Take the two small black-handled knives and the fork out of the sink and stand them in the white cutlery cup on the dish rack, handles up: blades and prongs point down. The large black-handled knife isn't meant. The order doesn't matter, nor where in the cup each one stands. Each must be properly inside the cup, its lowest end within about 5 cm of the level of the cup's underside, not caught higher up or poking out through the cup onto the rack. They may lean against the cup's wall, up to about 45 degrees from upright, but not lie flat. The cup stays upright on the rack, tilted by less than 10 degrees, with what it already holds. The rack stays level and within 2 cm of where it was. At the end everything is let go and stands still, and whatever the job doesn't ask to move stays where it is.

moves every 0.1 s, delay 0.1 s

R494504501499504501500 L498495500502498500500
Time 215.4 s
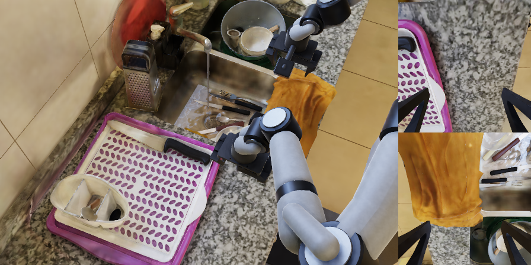C558 R562727443502600500411502545089e633639468 L524726364501600503588500453089e545640288

R489508503498509503500 L495489500504496500500
R477517505496518505483 L490477500508491500492
R468525505493526507483 L489469501511487499492e516474490
R460534504491532509476e479556502 L482461500513484500487e521466490
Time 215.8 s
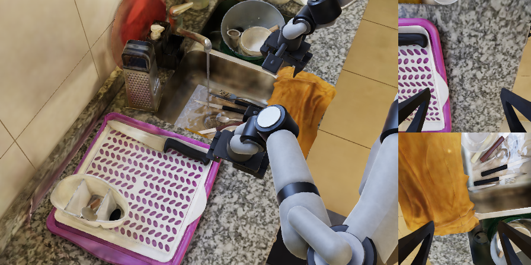C558 R555730446494600498421497561076e630647469 L521720365502599512593503462084e548636286

R459540502489535509484e481570495 L477454500515482501491
R462543502490537509478 L471450500516481503486
R466547499491537510487 L475453499516480502491
R480558493491537507480 L473456500517480501486
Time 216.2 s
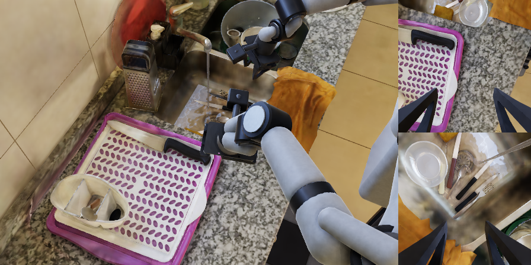C558 R535742452473596497463493593044e623675465 L514702366498594533599507487066e556625282

R485561493492537507487e499587440 L470455502517480501490
R488560494494532504494e493565439 L467457502517479501484
R488558497495528501500 L467457505518479501489
R488549501497520499500 L470461505517481501486
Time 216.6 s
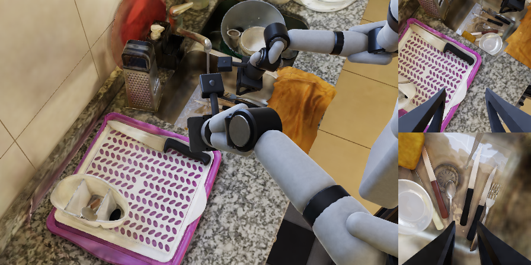C558 R529766453466594505512499599027e621706446 L502685368485583554598505519045e562619280

R489540502498512498500 L474465504515483501492
R493527504499506498500e482507481 L482475502510488501492
R493516502500502499500e486506483 L487482501506492501500
R495508497 L494490501503496501500
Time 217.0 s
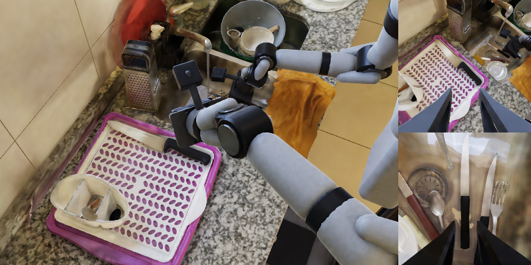C558 R526781456470595510528498596027e614712435 L493674369473573563592500539032e564617280

R498507496 L497494501
R499503500 L499496501
R500502499e498503494 L499497501
Re498503494 L499497501
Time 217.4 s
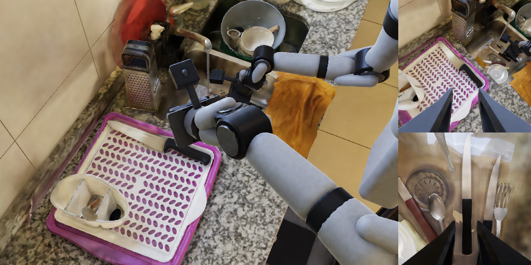C558 R525783455470595510528499596027e613713433 L492673369471572564591500541031e564617280

R500500498 L499498500
R501501497
R500501498
hold
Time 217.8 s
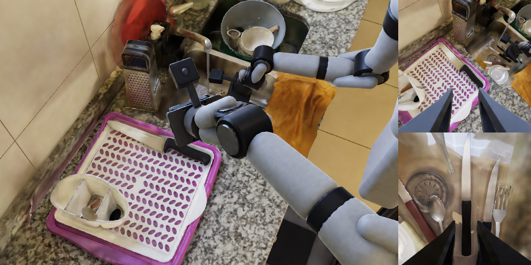C558 R525783455469595510528499596027e612713432 L492672370471571564591501541031e564617280

hold
hold
hold
R500503501500500499495
R500507501500500499495
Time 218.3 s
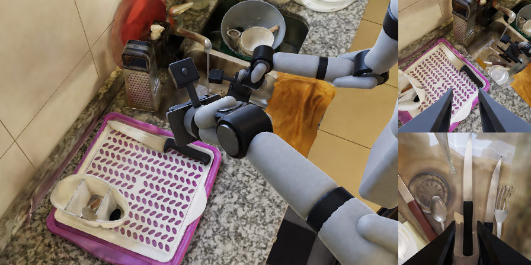C558 R525783455469595509528500596026e612713432 L492672369471571564591501541031e564617280

R499513502
R496515503e494502493
R496514503e494503491
R496512500
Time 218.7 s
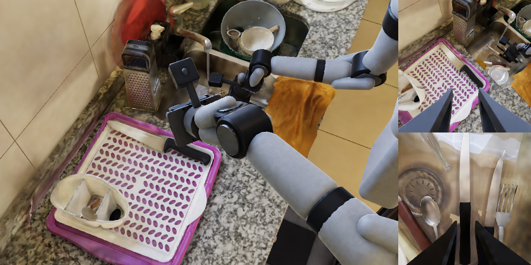C558 R525789456471595510528499596022e610713431 L492672369471571564591501541031e564617280

R500510498
R500506501
R497502500500500501478
R499501500500500501478
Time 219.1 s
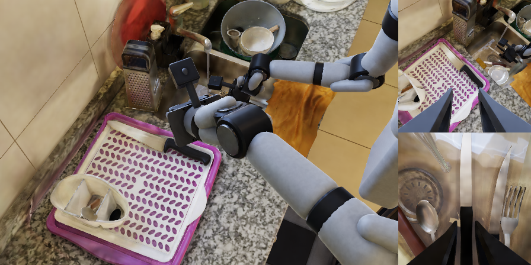C558 R525792455471595509528500596019e609713430 L492672369471571564591501541031e564617280

R499500501500500501486
R499499502501500500486
R499499502501500500486
R499495501
R499490500
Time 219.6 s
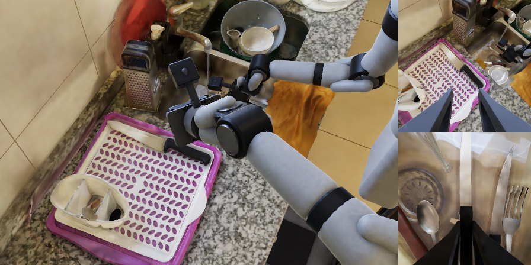C558 R525792455470595509528500596015e609714430 L492672369471571564591501541031e564617280

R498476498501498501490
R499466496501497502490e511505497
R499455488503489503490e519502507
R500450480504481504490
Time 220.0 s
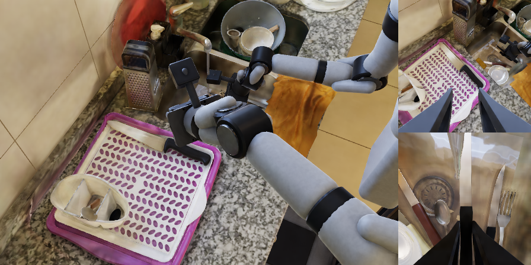C558 R522780453467594509524500597008e612714431 L492672369471571564591501541031e564617280

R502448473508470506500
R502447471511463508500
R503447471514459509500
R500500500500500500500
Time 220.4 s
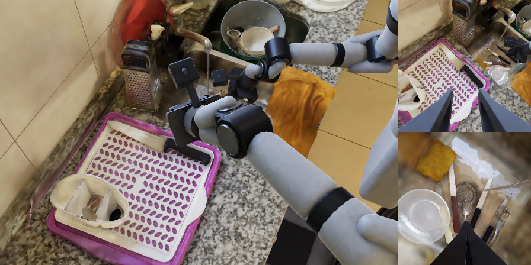C558 R522758439454589500480489597000e621708443 L492672369471571564591501541031e564617280

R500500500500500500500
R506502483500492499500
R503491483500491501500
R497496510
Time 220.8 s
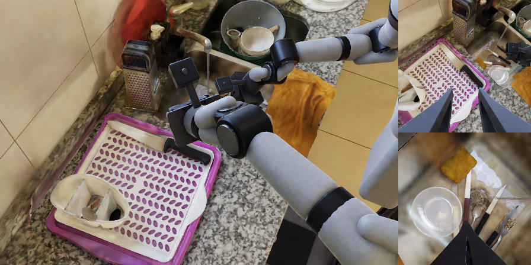C558 R522756434453588496471489595000e623703448 L492672369471571564591501541031e564617280

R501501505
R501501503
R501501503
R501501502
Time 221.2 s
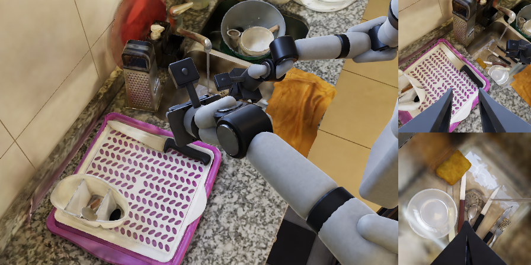C558 R521755435452588497471488595000e622703449 L492672369471571564591501541031e564617280

R501501501
hold
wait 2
R501506505499504499514
R503511508498509498507
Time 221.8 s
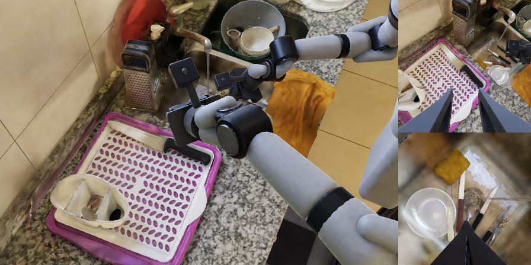C558 R522755437453588499472487595001e622703448 L492672369471571564591501541031e564617280

R505524514494518496512
R507533515491524495507
R508543517491527493518
R506548513490526492514
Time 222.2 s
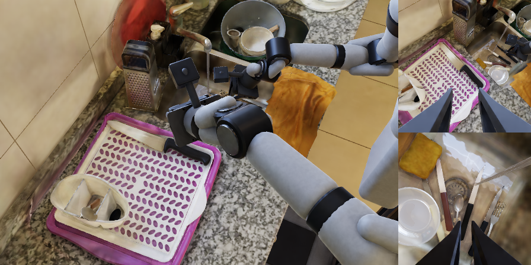C558 R524766448459591508500491600016e621710439 L492672369471571564591501541031e564617280

R500542508492519494508
R496534504495512496500
R493522501497505498500
R493514501
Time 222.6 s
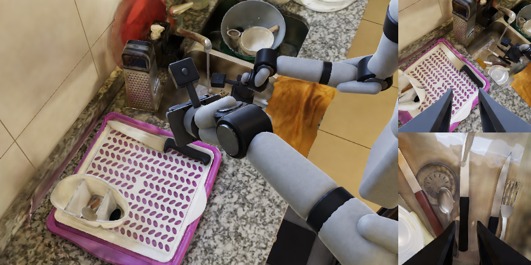C558 R527784452470595508523499597027e614715429 L492672369471571564591501541031e564617280

R491505500
R492501497
R495500495e496502494
R495498496e496502494
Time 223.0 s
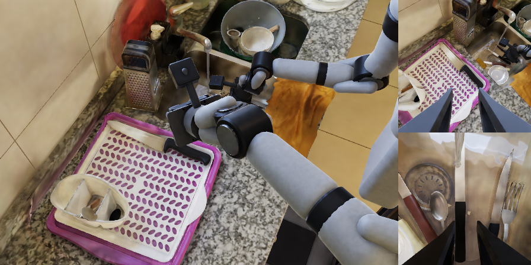C558 R526787453471595509524498597027e612715429 L492672369471571564591501541031e564617280

R496498495
R498500496
R498499497
R498499497
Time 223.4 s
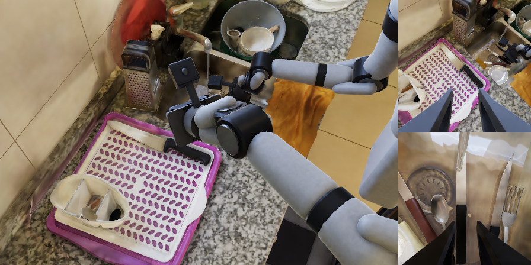C558 R525787453470595509524498597027e611715428 L492672369471571564591501541031e564617280

R499499498
hold
hold
hold
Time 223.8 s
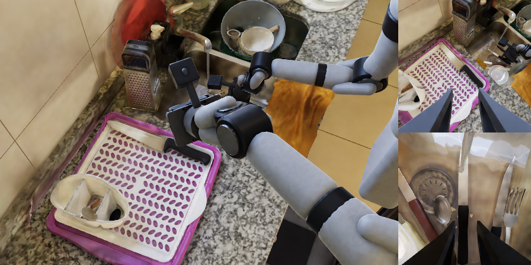C558 R524786452469595508524499597027e611715428 L492672369471571564591501541031e564617280

hold
R500504499500501499495
R500507498500501499495
R500512498
R500515500
R500512500
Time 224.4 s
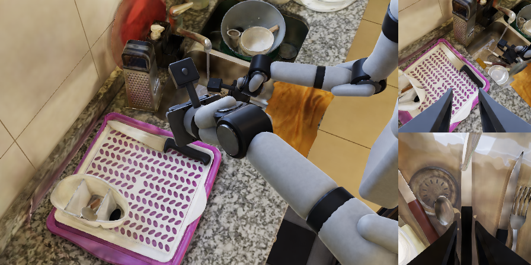C558 R524790451470595507525500597022e610715427 L492672369471571564591501541031e564617280

R499507500
R498503500501499501478
R499501500501499501478
R501501501501500500486
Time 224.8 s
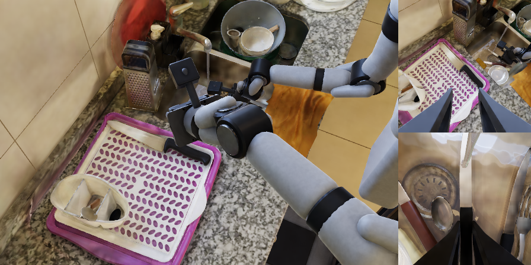C558 R524792451470595508525500597015e610715426 L492672369471571564591501541031e564617280

R500500502501500500486
R501501501501499499486
hold
R501501502
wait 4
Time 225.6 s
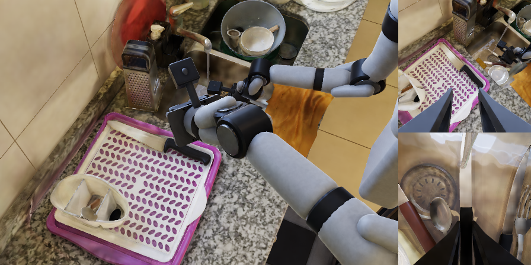C558 R524792452470595508525500597015e610715426 L492672369471571564591501541031e564617280

R500496499
R500491499
R498476496500499501490
R498464494500498502490
R496453487502489504490
R496447480503481505490
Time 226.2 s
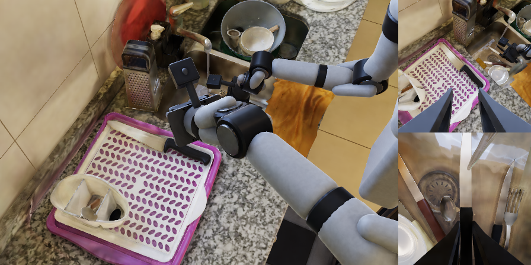C558 R523781450468594509521498598015e612715429 L492672369471571564591501541031e564617280

R497445474506471507490
R495443475510464509490
R498444474514460510490
R499443477516460512490
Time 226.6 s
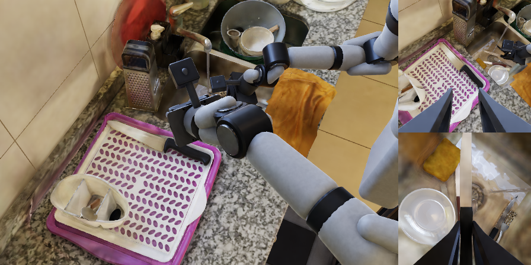C558 R521759436456590500477488597015e620705444 L492672369471571564591501541031e564617280

R502443479518460513490
R504443482520461514490
R503444480522462515490
R502445479522463516490
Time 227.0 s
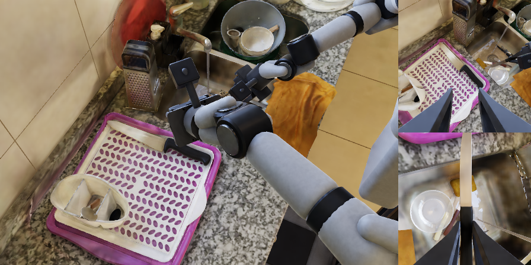C558 R522737423442581491433459562015e623681463 L492672369471571564591501541031e564617280

R496450477524465517490e495439513
R490455477526467518490e488447506
R482459475529469519490
R478462473530470520490
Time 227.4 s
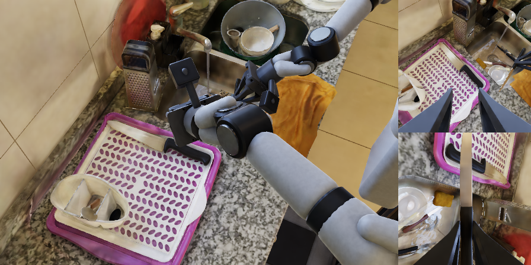C558 R521720412430570485429430504015e621659468 L492672369471571564591501541031e564617280

R478466464528469520490
R478468465529470520490
R478467466529471521490
R479467464529470520490
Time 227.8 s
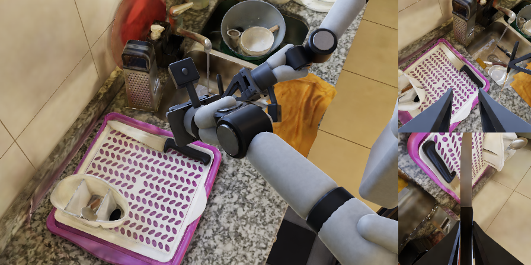C558 R512707400420556479462425446015e612649465 L492672369471571564591501541031e564617280

R478470464529471520490e471471485
R476471465529473521490e469472482
R473475464528476521490
R471478464527478521490
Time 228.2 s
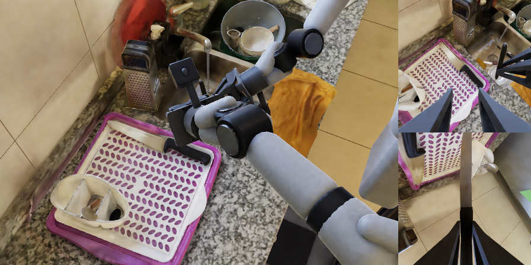C558 R502697388416544469508454412015e601639459 L492672369471571564591501541031e564617280

R473486468525482518490
R476488471522485517490
R484492478514489512490
R490495484509493507490
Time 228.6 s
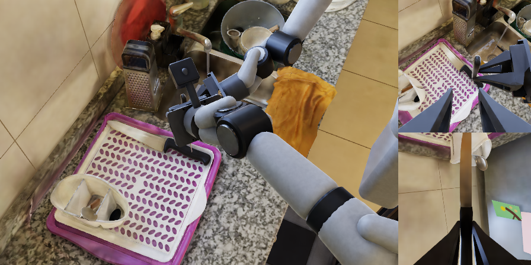C558 R491691378414534463537492407015e590635452 L492672369471571564591501541031e564617280

R497498491504496503490
R500499494
R502500496
R501500496
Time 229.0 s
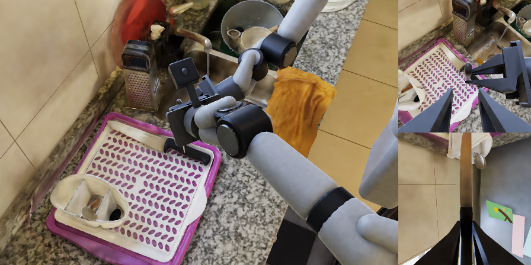C558 R489690376414532461541499409015e587634449 L492672369471571564591501541031e564617280

R501499496
R501499496
R501499497
R501500498
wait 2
L500502503
L499505506
L496511512
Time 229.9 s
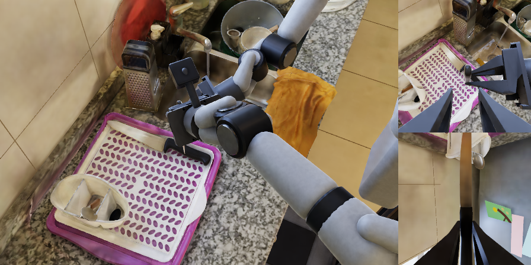C558 R489690376414532460541499409015e587634449 L492672370470571564591501541031e563618280

L495516516
L495519517
L495519516
L496514510499499499488
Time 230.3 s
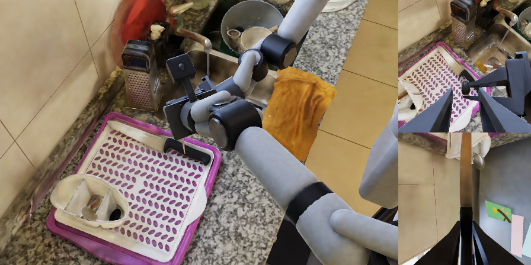C558 R489691376414532460541499409015e587634449 L490676376470571564591501541031e557621282

L498510506499499499488
L498506502500500500475
L499505500500500499481
L500505499499500499490
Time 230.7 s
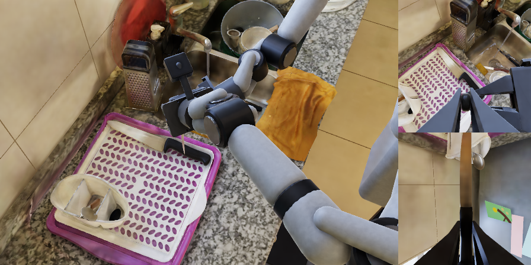C558 R489691376414533460541499409015e587634449 L489679379470570564591501542010e554623284

L500504499499500499490
R500499500500501500514 L500503499500500500490
R500499500500501500513 L500503499
R505499502500500500510 L494503495499499499490
R510499506 L489500493498498499490
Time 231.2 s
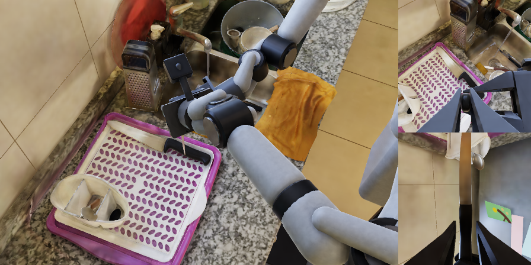C558 R489691375414533460542499409026e588634449 L488680378470571564591501542010e553624284

R520501513494504496500 L475496485496496498490
R525503521490509492500 L466491481495496498490
R529507525481515485495 L453491476494494498490
R530509526474518480495 L450493476494494498490
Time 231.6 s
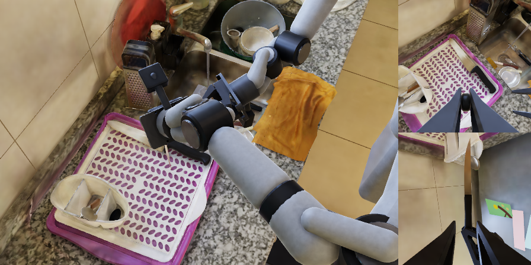C558 R500690378415535462533480408024e595634455 L473680368468577554587501550010e549626287

R528512527470521477500 L447496480494495498490
R526511528468523476500 L446500483494495497490
R522513529468525477500 L452502488496496497490
R521518531469527477500 L458501493497497498490
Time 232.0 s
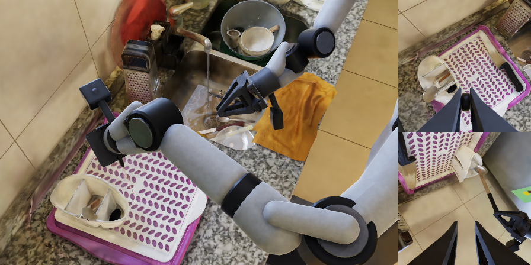C558 R511695386418546467498440420022e605638461 L453681359466583544582503557010e541630295

R517527534470529478500 L471498498498498499490
R515531535472531479500 L481496501499499500490
R513536537472532478500 L493494504
R513537536472532479500e514522505 L497493504
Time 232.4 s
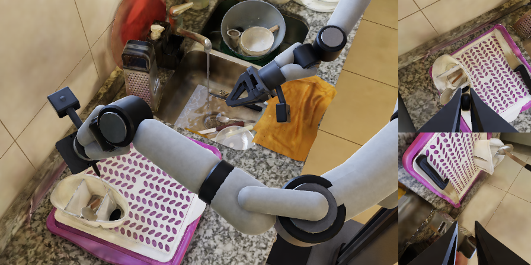C558 R517704398422559478451421464022e614648466 L442683356466585540580504560010e535633303

R513538537473532479500e512522504 L500494503
R512537537474532479500 L500494502
R513537538475534481500 L500494502
R518544538475534481500 L500494502
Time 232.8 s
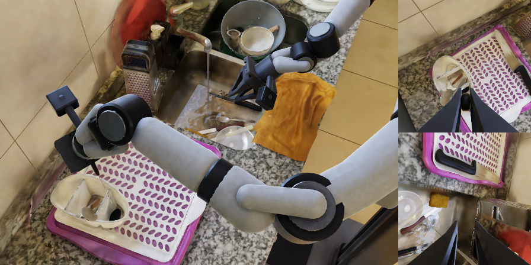C558 R521718413432572486427436524022e619658468 L442682356466585540580504560010e535633304

R519549542478535482500e514529499 L500495501
R519552547481537483500e511529497 L500498501
R518553551484538484500
R518553550485538485500
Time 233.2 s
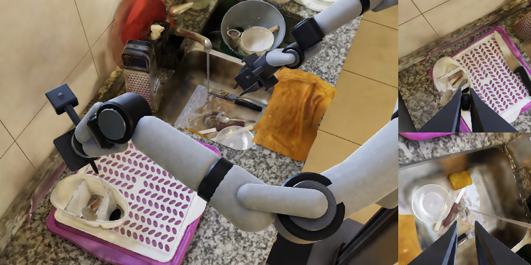C558 R527735432445583495443467575022e624672467 L442681356466585540580504560010e535633304

R519555540488538486500
R517554534492538487500
R514551521499538490500e499594430
R512549516505537492500e491600398
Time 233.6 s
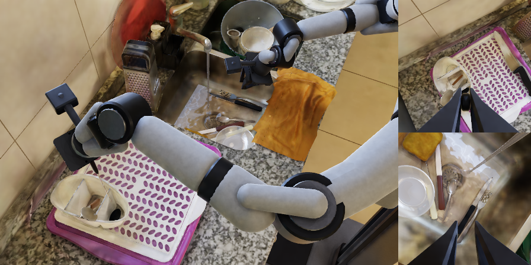C558 R533755453462592512489482598022e625692456 L442681357466585540580504560010e535633304

R512555503506535493500e481575396
R512557499504531491500e470541413
R505544506504520493500
R498532511504512496500
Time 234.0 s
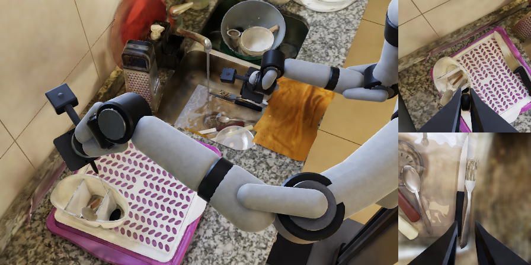C558 R537776458484592536529470591022e618718424 L442681357466585540580504560010e535633304

R497521512503506498500
R499515509501503498500
R498508506e492500492
R498504505e494501489
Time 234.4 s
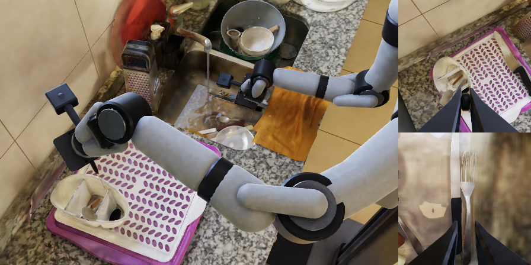C558 R537785462491591540535465587022e611718419 L442681357466585540580504560010e535633304

R499502500
R500502498
hold
hold
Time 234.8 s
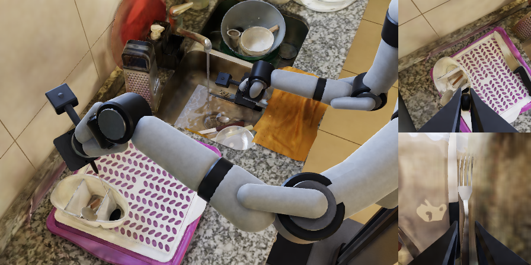C558 R536785463491591540535465587022e609718417 L442681357466585540580504560010e535633304

hold
R501505502500500500495 L500505499
R502509504500500500495 L501510499
R503514506 L501523499
R503516507e495500493 L501535498
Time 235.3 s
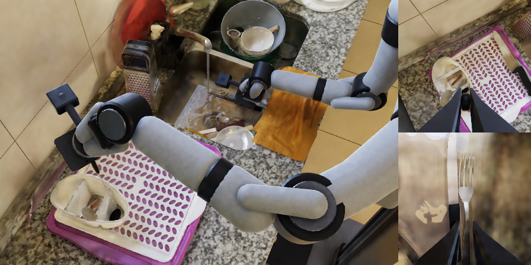C558 R537788464490591540536466587017e609718417 L442682357466585541580503559010e535634304

R502511506e495501490 L501544496
R500500500 L500500500500500500490
R500500500500500500500 L500500500
R497500501 L496495502
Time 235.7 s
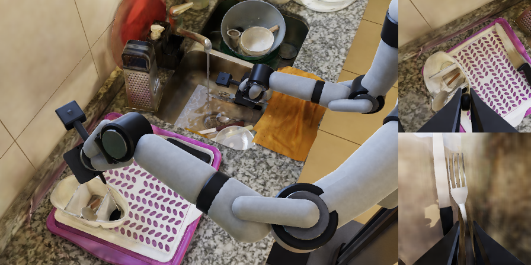C558 R537789466490590542536464586017e608718415 L443692357468585541580502559010e534638302

R499502501 L498504499
R499500499 L500507497
L500505497
Re502499506 L500505498
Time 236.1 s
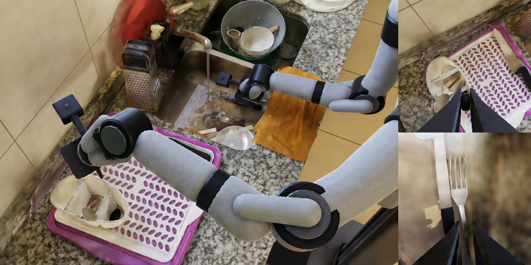C558 R537789466490590542536464586017e608718415 L442690358467584543581502559010e534637302

Re502499506 L500505498
R501500503 L500504499
hold
hold
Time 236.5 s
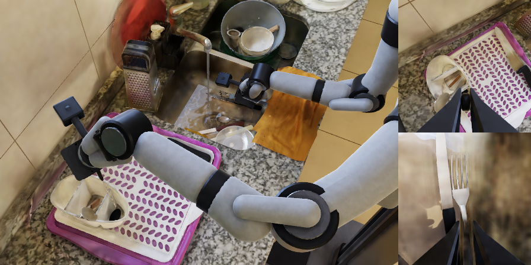C558 R536789466489591540537466587017e608718416 L442691357467585542580503559010e534637302

hold
hold
hold
hold
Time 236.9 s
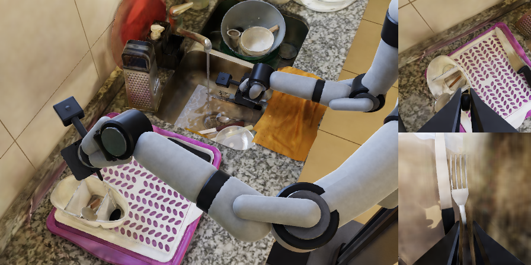C558 R537789466489591541536465586017e608718416 L442691357466585541580503559010e534637302

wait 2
R500501500500499500500
R500502501500498500500
R501505501499496500500
R501507502499495500500
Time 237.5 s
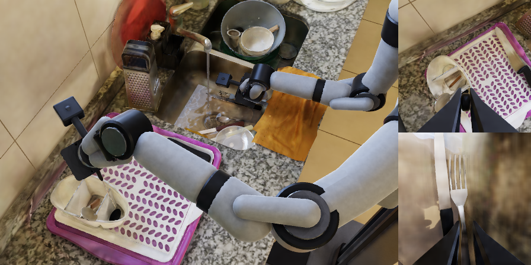C558 R536789467489590542534464587017e609718417 L442691357466585541580503559010e534637302

R502506502500496500500e504502498
R501504501500497500500e502502495
R501502499500498500484
R499501498499500501484
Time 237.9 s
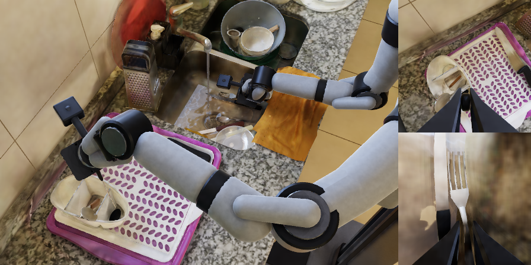C558 R537792467486590541529464589013e610718418 L442691357466585541580503559010e534637302

R501500501500501500492
R502500502500501500492
R501499502500501500492
R501500502
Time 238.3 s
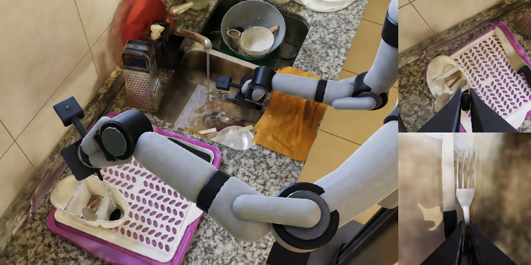C558 R536792466486591540529466589008e610718417 L442691357466585541580503559010e534637302

hold
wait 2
R499496499 L500505499
R497492499499499500493 L500509499499499500490
R490478496494498502492 L501519497
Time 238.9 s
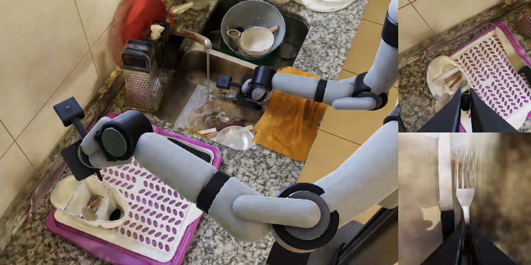C558 R536791467486591539529466589008e611718418 L442692357466584541580504559010e534638302

R487468493489497504492 L502525498
R482453489487488507493 L503527499499500499490
R483448482486480507493 L503526498
R492449477489470506492 L501515501
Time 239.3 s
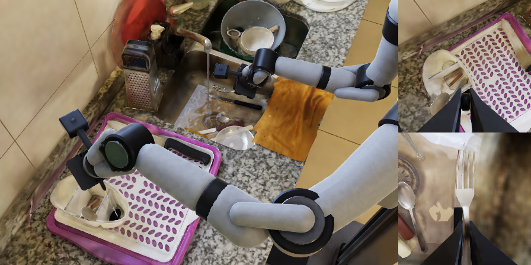C558 R531776462476595522521483596008e614716427 L442701355465585539580505560010e534641302

R496451475493462507493 L501509502
R500453470499457508493 L500503501500500500515
R501453468503456510492 L500501501500500500515
R499452460507456512493 L500500501500500500513
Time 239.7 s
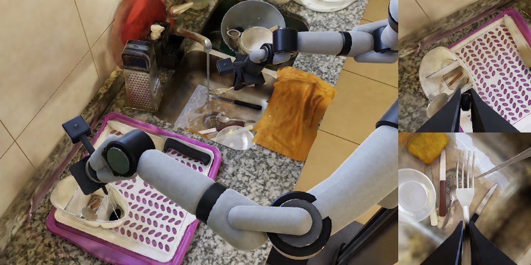C558 R526753446457590493461489591008e627700452 L442705355465586539580505560022e534643302

R499453459510457514493
R498453456512458516493 L502494498
R498453458514460517492 L504489496
R495458457516461518493e496454518 L511478492501500500506
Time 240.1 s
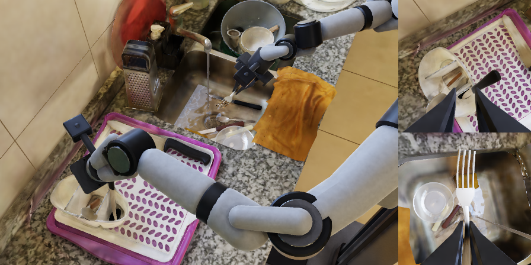C558 R524732426446580476422462549008e632682464 L443704356466585539580505559023e535641300

R492462460518463520493e491459514 L516469487501500500506
R486468470521467523493 L526462492503502501505
R483475474522469525493 L535463498504504501500
R484482471522470526493 L546473509506507501500
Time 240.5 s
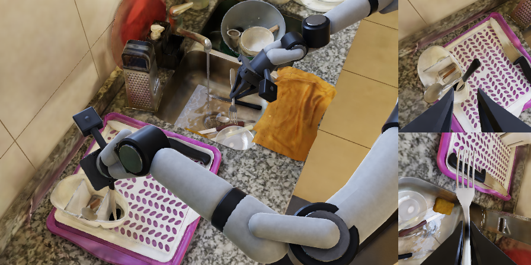C558 R520719413437571469426433498008e629672467 L453693354468584543582502557029e540635293

R484484468522470527493e480492499 L549476515508508502500
R482483468522470527493e476491499 L553478519508509501500
R480479470523470528493 L552477518508508502500
R480478469523470528493 L546478517508508502500
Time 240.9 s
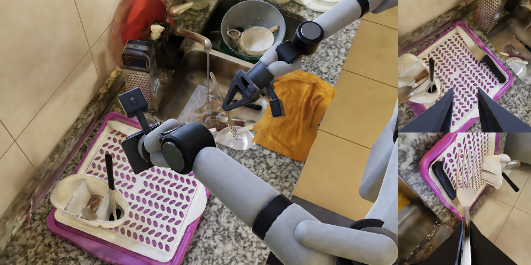C558 R513713400428556460467421448008e622670467 L474684362473578557589497545029e552626284

R483482467522470527493 L541481515507507502500
R481484467522472527493 L529486510505505501500
R479484467522475527493 L520490507503503501500
R476485467521478528493 L507493503
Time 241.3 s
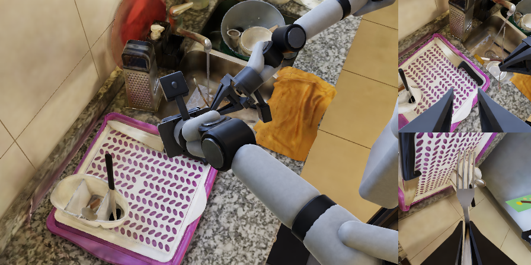C558 R504706389427543447524443421008e610671464 L490679368478572566593496537029e561620280

R473486469521480528493 L502497500
R475490472518484525493e466491484 L499497500
R477490474515487523493e468484485 L499497500
R484492482511491517492 L499497500
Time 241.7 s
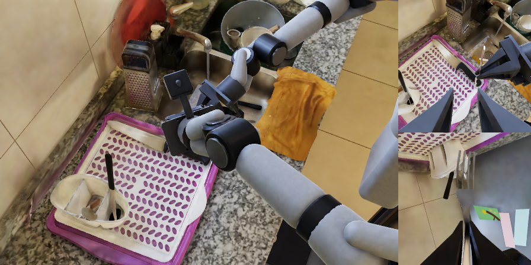C558 R493702379427531440559484421008e598670458 L491678368478572566593496536029e562619280

R489493488508494511493 L499497500
R497499493504496504493e491489496 L499498499
R501501496e495490498
hold
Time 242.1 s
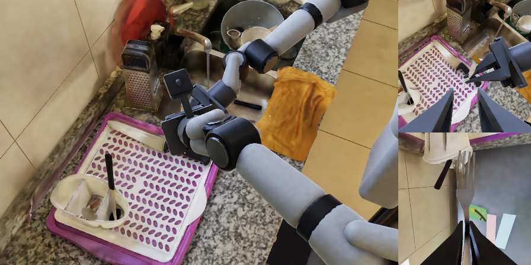C558 R489700375427527437565501424008e592667455 L491678369478572566593496536029e562619280

hold
hold
hold
R501501499
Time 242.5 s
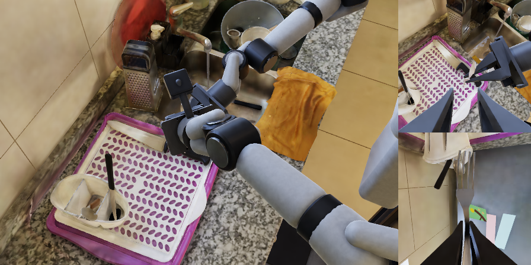C558 R489700375427527437566501425008e591666455 L491677368477571566593496536029e562619280

hold
hold
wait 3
L501501504
L501503508500500499500
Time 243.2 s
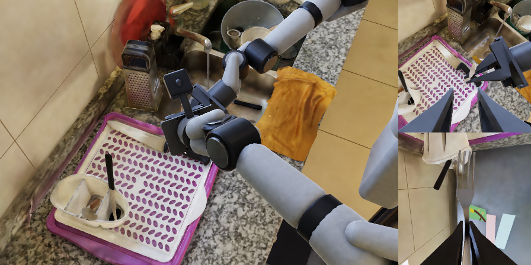C558 R489700375427528437566501425008e591665455 L491677368477571566593496536029e562619280

L501507515
Re495482499 L502511521499501498500
Re494477498 L501513520
R497497502 L498514518
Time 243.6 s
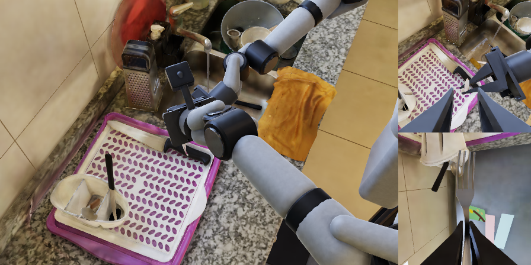C558 R490701374428528436566499425008e591663455 L491679375479571567593495535029e558622281

R498496500 L498513512500500499490
Re495483497 L498511507500500499490
Re494479496 L498507502499500500474
R499500502 L498505500499500500481
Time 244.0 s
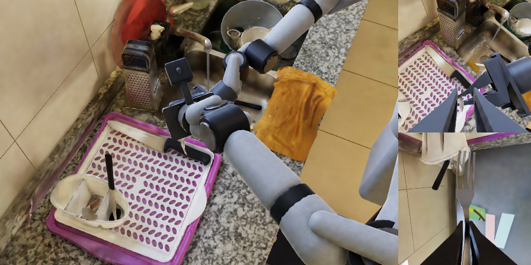C558 R490700374428528436566500425008e589659454 L491682379479571567594494535012e553625283

R498499502 L500503501499500500494
R499500502 L502503502
R499500502499501500514e495484496 L502504501
R499500501499501500512e495483495 L502504501
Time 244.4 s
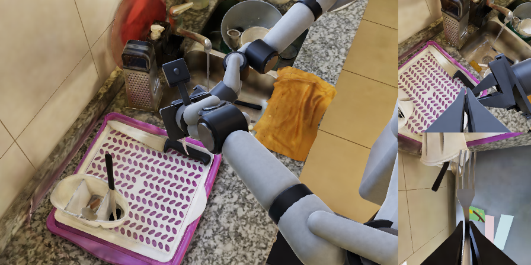C558 R490700374428528436566500425009e589656454 L490682379478571567593495536002e553625283

R502498506501501501512 L496503496499499499498
R510501507 L489500491499498499498
R519504517495503494508 L473498480497494499498
R524509526492507488507 L460494473495492499498
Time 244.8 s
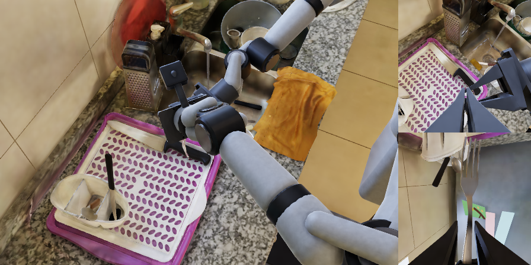C558 R491698375427526437565499424022e590652455 L487683377478573565592494538002e552626284

R527512531485512479500e526486517 L450494469494491500498
R528513532480516472500e528487516 L447495469494491499498
R527514532478518468500 L444499472495491499498
R525514531476520467500 L443502475495491499498
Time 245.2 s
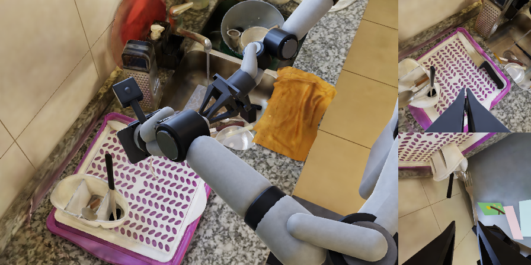C558 R502701385427535441546461420027e600649461 L466682363471579554586497551002e547628288

R521515532475523468500 L449504480496492499498
R521517531475525468500 L454506484496493499498
R520522532476528470500 L468504491498496499498
R518524532477530471500 L480502496499498499498
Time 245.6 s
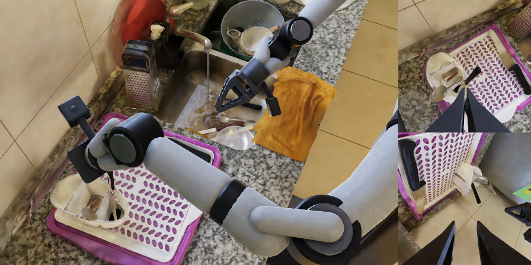C558 R511705395428547449496423436027e611648465 L446685353466583544579500561002e538634296

R517528533477532471500 L490497500
R516528533478533472500 L495494501
R518530533479534472500 L498494500
R519530532479534472500 L498495499
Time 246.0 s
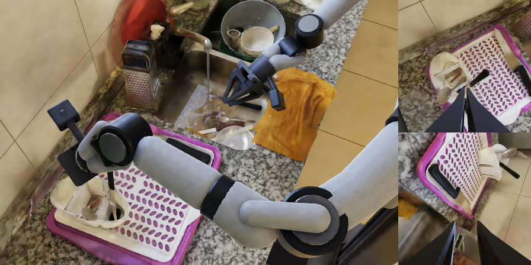C558 R516713405429559462445420478027e619651468 L443686353467584543579499562002e536635300

R519532533479534472500 L498495499
R519535535479534472500 L498495499
R520542539481536475500 L499496499
R520548543483538477500
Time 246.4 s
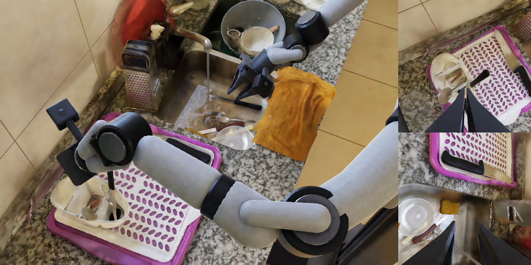C558 R521723418437572472423446534027e623655469 L442685353466583543579500562002e536635300

R521555546485540478500
R520559551487542478500
R521560544487541480500
R520559537489540483500
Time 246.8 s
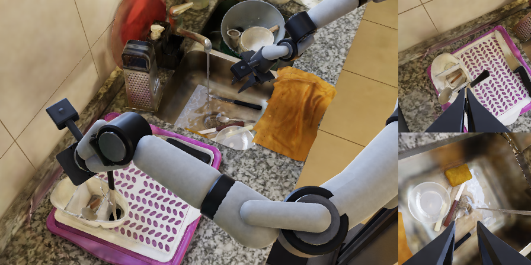C558 R526742439446583489449477583027e624667468 L442685353466583544579500562002e536635300

R521559530493540485500
R521558523496540487500
R519557513497535489500
R523566508498536489500e503608401
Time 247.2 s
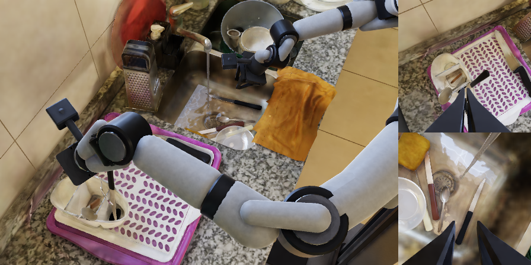C558 R528759457455589512498486599027e624689459 L442685353466583544579500562002e536635300

R527573494495527487500e490564422
R511557485494514490500
R494527492497505496500
R489512500
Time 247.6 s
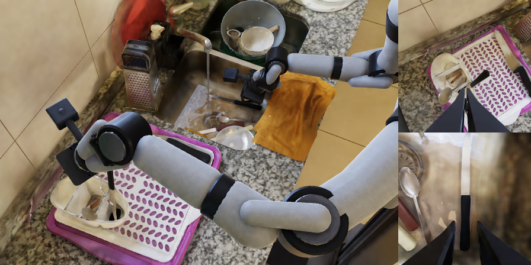C558 R537783460473594522530487594027e622715434 L442685353466583544579500562002e536635300

R493507497e490503490
R497506493499498497500e493505487
R497503487497498498500
R496502486497497499500
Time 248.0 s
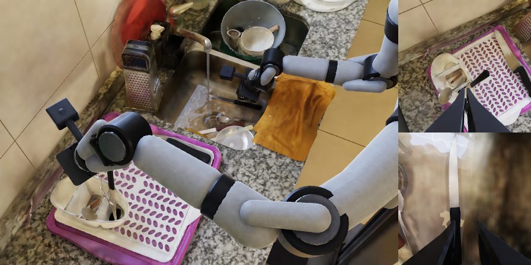C558 R534785464473593525532484593027e619716431 L442685353466583544579500562002e536635300

R499501489498498498500
R499502489498498498500
R499502490498498498500
R498501490498498498500
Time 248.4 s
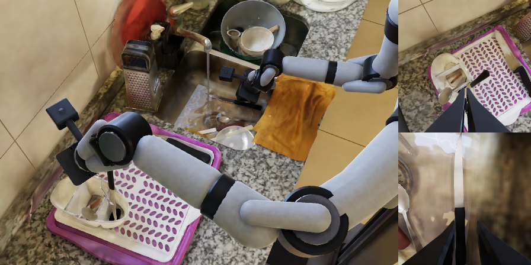C558 R534785463473593524532485594027e619716430 L442685353466583544579500562002e536635300

R500501493
R498499494
R498499496
R498499498
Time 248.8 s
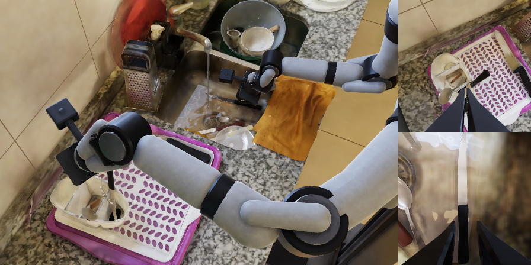C558 R534786462474594523531485594027e618716430 L442685353466583544579500562002e536635300

hold
hold
hold
R501505499500500500495 L498503498
R502509499500500500495 L497506496
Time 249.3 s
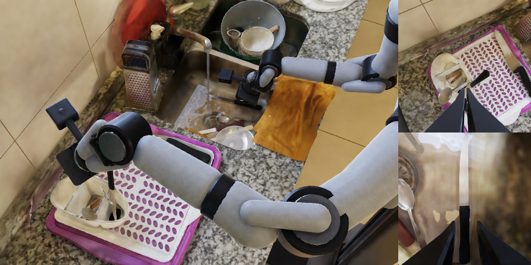C558 R534786461474594523531485594026e618716430 L442685353466583543579500562002e536635300

R502513500 L496518494
R501515501e498505489 L496528494
R501513500e498506486 L499544494
R500508499 L500550495
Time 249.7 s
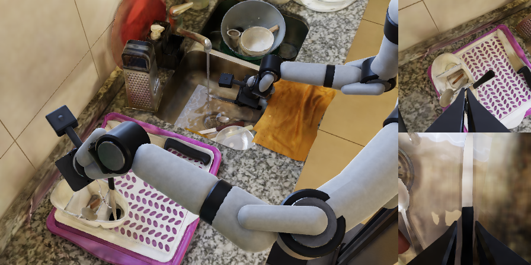C558 R534791461475594523530485594023e617716429 L441691352466583544579500562002e535638300

R500504502500500501478 L500544497
R501502504500500500478 L501538498
R501497503500500500485e501503493 L500525500
R502493503500500500485e502504491 L500516500
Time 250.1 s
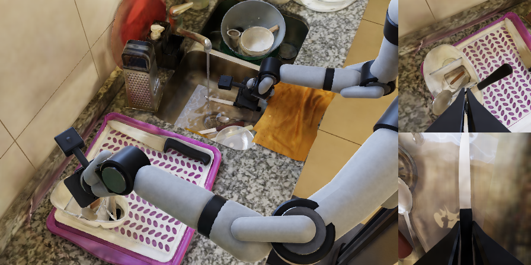C558 R534792460474594522529486595015e617717427 L441706351466583544578499562002e535644299

R500480498498500502485 L499508499499500501523
R498469496496498503490 L499505499499500501523
R496456493497491504490 L500504499499500500517
R497450490497484504490 L500505499
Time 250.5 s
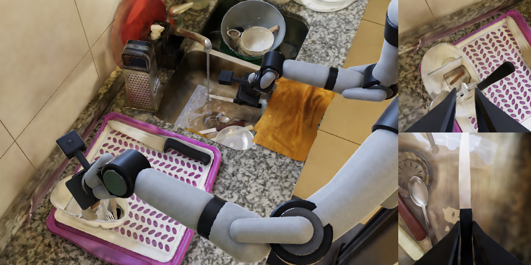C558 R533780458470594516525491596015e621716429 L441707351466583544578499562023e534645299

R495447481500472506490 L502500497
R495448478504464507490 L505494494
R496450476509460508490 L511481491500500501505
R495449476512459510490 L515472488501500501505
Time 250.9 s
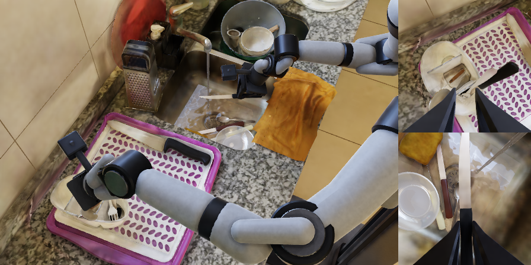C558 R529759444456590500478490597015e628704446 L443706350467583544579499561025e536643297

R493448472514459512490 L523465492501501501506
R492447473517461513490 L530462497502502502500
R491447469518461514490 L539466510503505503500
R490446467519461516490e492438524 L543471516503506503500
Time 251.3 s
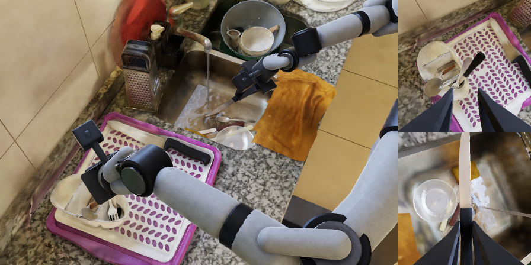C558 R527741430446583488436469571015e630685462 L453694350467582548581499559030e543635289

R488450469521463517490e490444517 L546472522504506503500
R485452473522465518490 L545470524505506504500
R482458474524467520490 L545470523505506504500
R483466473526469520490 L545471523505506504500
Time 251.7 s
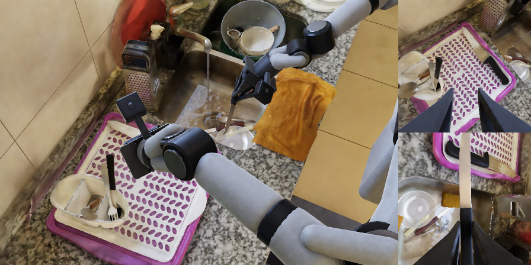C558 R522722415435573479424437517015e626666468 L473683360469577556587498550030e553625283

R482471473526470521490e480475499 L541474521504506504500
R480470471526470522490e477475498 L535477518504505503500
R477466472527470524490 L524484512503503502500
R478466470527470524490 L516489508
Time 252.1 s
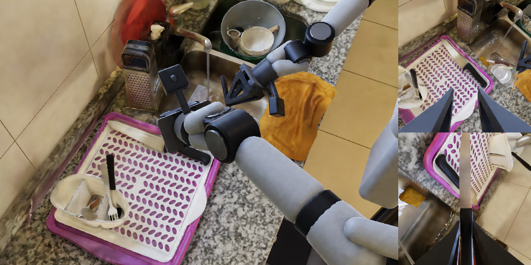C558 R515711404426562473450423461015e619657468 L489674368471572563591499542030e561619280

R481471469526470523490 L507494503
R481471469526470522490 L503497501
R478473470526473523490
R476475470526474524490
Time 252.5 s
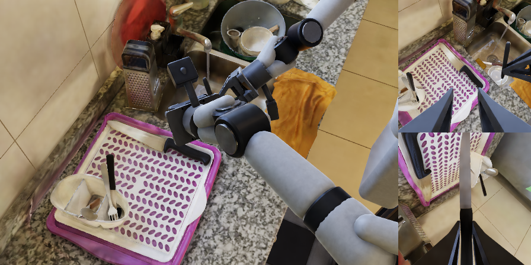C558 R505698391421547460506442419015e608651465 L491672370471571564591500541030e563618280

R475482470526477523490e467488484
R472484471525480524490
R473486473522483522490
R476489476519486519490
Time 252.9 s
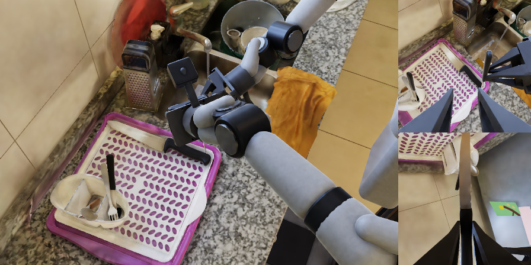C558 R495692381420538453540476412015e597648460 L491672370471571564591500542030e563617279

R485494483513491513490
R491496488508494508490
R496498494504497504490
R498499499502499502490
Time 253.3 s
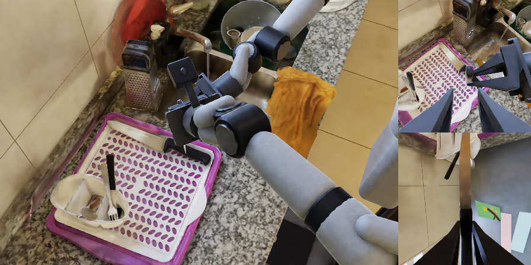C558 R490690375420533450553498415015e591647456 L491672370471571564591500542030e563617279

hold
hold
L499504505500501500500
L498508510
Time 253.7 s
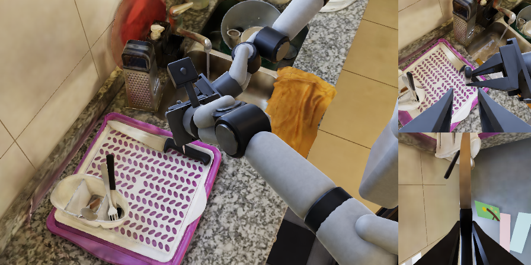C558 R489690375420533450553499415015e590647455 L491672370471571564591500542030e563618280

L496516517
L494522521
L494521516500501500489
L495515511500501500489
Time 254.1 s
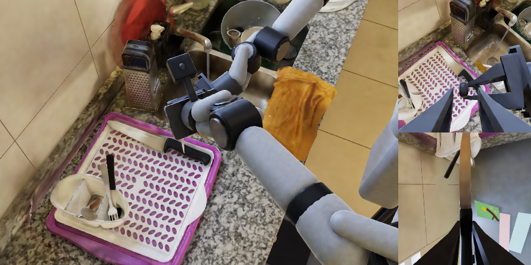C558 R489690375420533450553499415016e590647455 L491677376471571564591500541028e557621282

L495507504500500500474
L498504503500500500481
L500503502500501500490
L500503502500501500490
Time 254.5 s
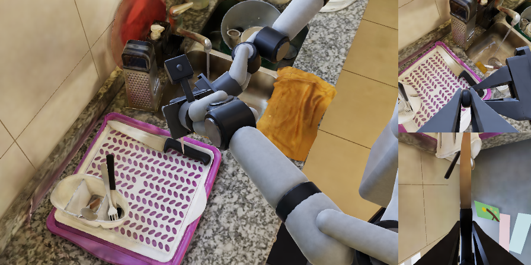C558 R489690375420533450553499415015e590647455 L489679378470571564591501541010e555623283

R499499500500500500514 L499503502500501500490
R499499500500500500513 L499503501
R506500503500500500511 L495501497500499499490
R513500507 L487497491499498499490
R527501518 L474495481497496498490
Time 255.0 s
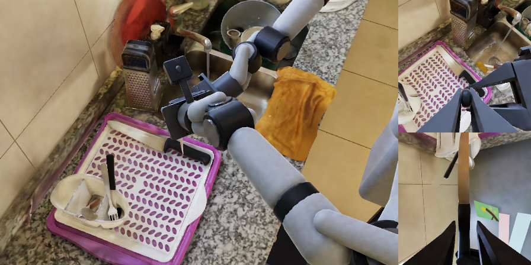C558 R491690375421533449554500416027e592646456 L488680377470571563591501542010e554624283

R536503529 L465492474496495498490
R539503534 L454493468495493498490
R538501534 L450494467495493497490
R529501525500502499505 L446498471496493497490
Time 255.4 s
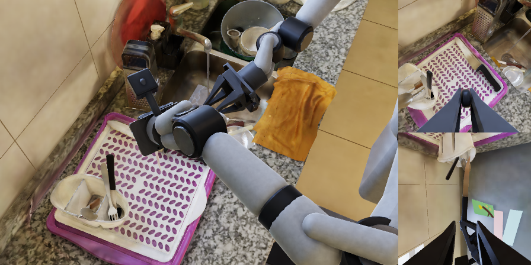C558 R505690384421533449554500416027e604641462 L471678365467576556587501550010e550626285

R519501518500502499505 L446501474496494497490
R508500509 L452506480497495497490
R503500503 L458507484497495497490
R500501502e499493498 L471504490498497497490
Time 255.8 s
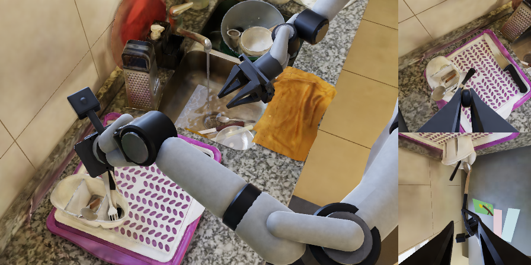C558 R512690389420533450553499415031e612638464 L449679353464580547581502558010e542631292

R500501502e499493497 L482501496
R499500502 L492496500
L496493502
L499494501
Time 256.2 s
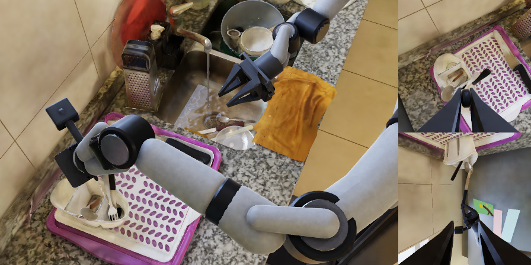C558 R512690390420533450553501415031e612636464 L443682351466583545580501560010e537634298

L499495501
L499495501
L499494501
L499495500
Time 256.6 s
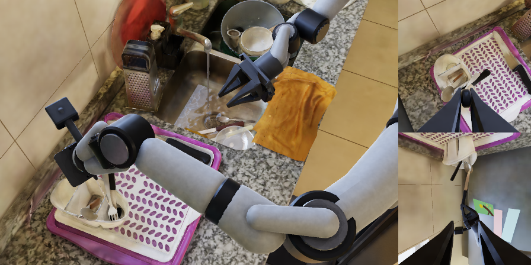C558 R512690390420533450553500415031e612636464 L443681351466582545580500560010e537634298

L500497500
L500500500
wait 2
L501506500
L501511500
L502523500
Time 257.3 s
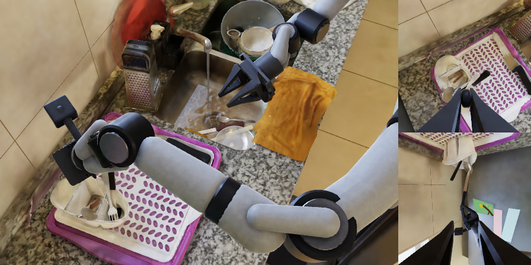C558 R512690389420533450553500415031e612636464 L442680351465582546580501560010e537634298

L502535500
L503544499
L503548498
L503541499
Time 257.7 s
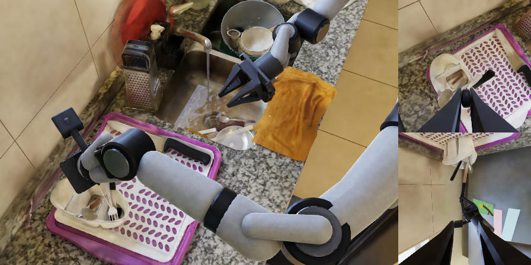C558 R512690389420533450553500415031e612636464 L442692352465581546580501560010e537638297

L502533499
L501520500
L500513500
L500507500
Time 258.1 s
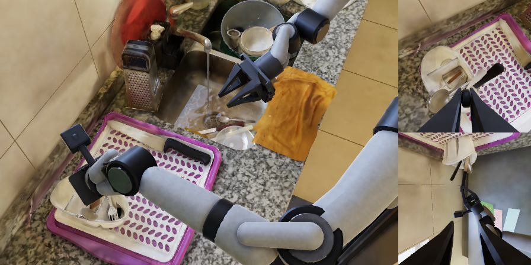C558 R512690389420533450553500415031e612636464 L443703351466582546580500559010e536643296

L500505500
L500505499
L500504499
L500504500
L500504500
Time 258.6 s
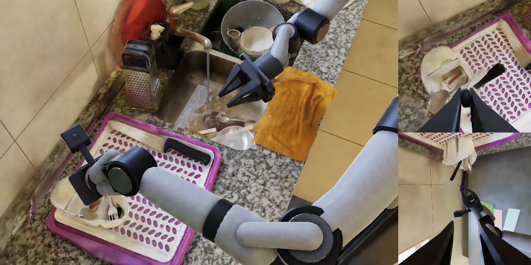C558 R512690389420533450553500415031e612636464 L443703351465582546580501560010e536643296

L501503500
hold
hold
hold
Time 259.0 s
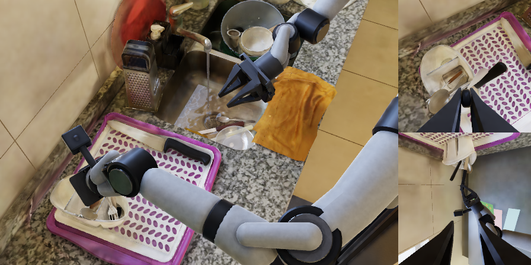C558 R512690389420533450553500415031e612636464 L443704351465582545580501560010e536643296

hold
L500499500500499500515
L500499500500499500515
L500500500500500500513
hold
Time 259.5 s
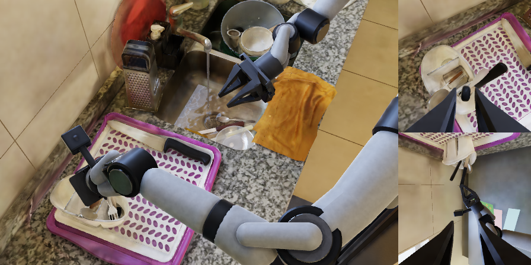C558 R512690389420533450553500415031e612636464 L443704351465582545580501560023e536643296

L503494496
L506488493
L513477488500499500506
L520470485499499500506
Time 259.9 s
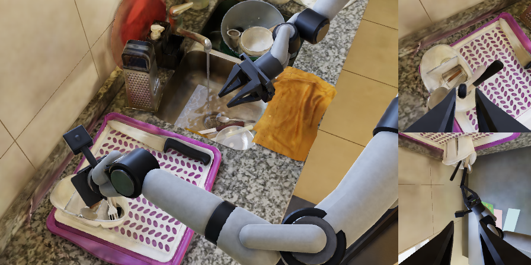C558 R512690389420533450553500415031e612636464 L445702350466582546580500560024e538641294

L530466488499499501505
L538469492
L544480498
L543485501
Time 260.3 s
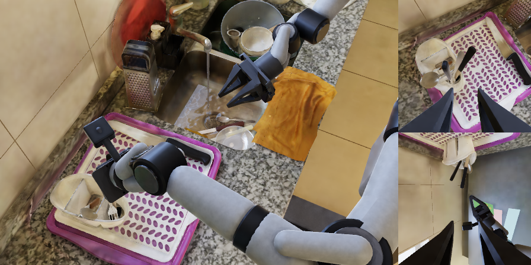C558 R512690389420533450553500415031e612636464 L459691348466582546580500560029e547631286

L531489502
L518490501
L506494499
L502497499
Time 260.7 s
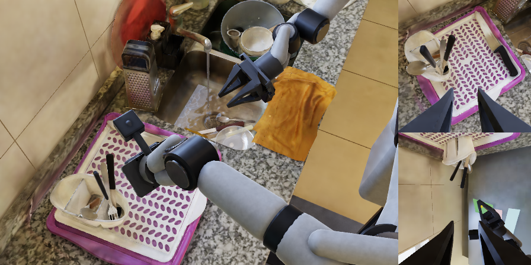C558 R512690389420533450553500415031e612636464 L471688349466582545580500560029e554625282

L499498500
L499498501
L500498501
L500498500
hold
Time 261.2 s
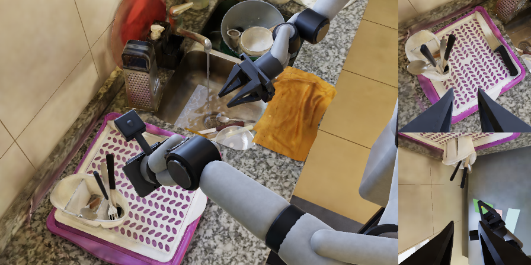C558 R512690389420533450553500415031e612636464 L471688349465582545580501561029e555624282

hold
hold
hold
hold
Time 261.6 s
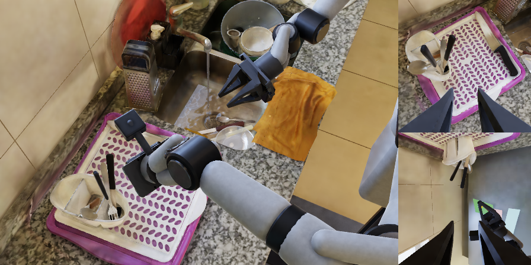C558 R512690389420533450553500415031e612636464 L471688349465582545580501561029e555624282

hold
hold
hold
hold
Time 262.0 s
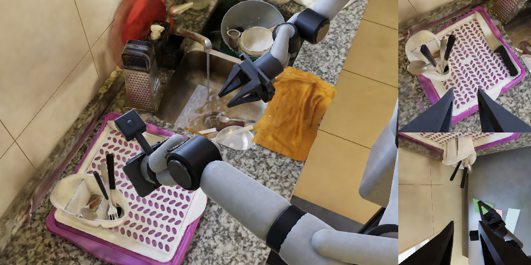C558 R512690389420533450553500415031e612636464 L471688349465582545580501561029e555624282

hold
hold
hold
hold
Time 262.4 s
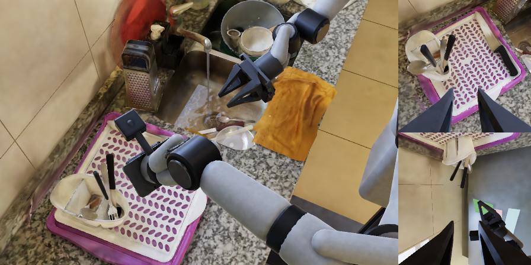C558 R512690389420533450553500415031e612636464 L471688349465582545580501561029e555624282

done
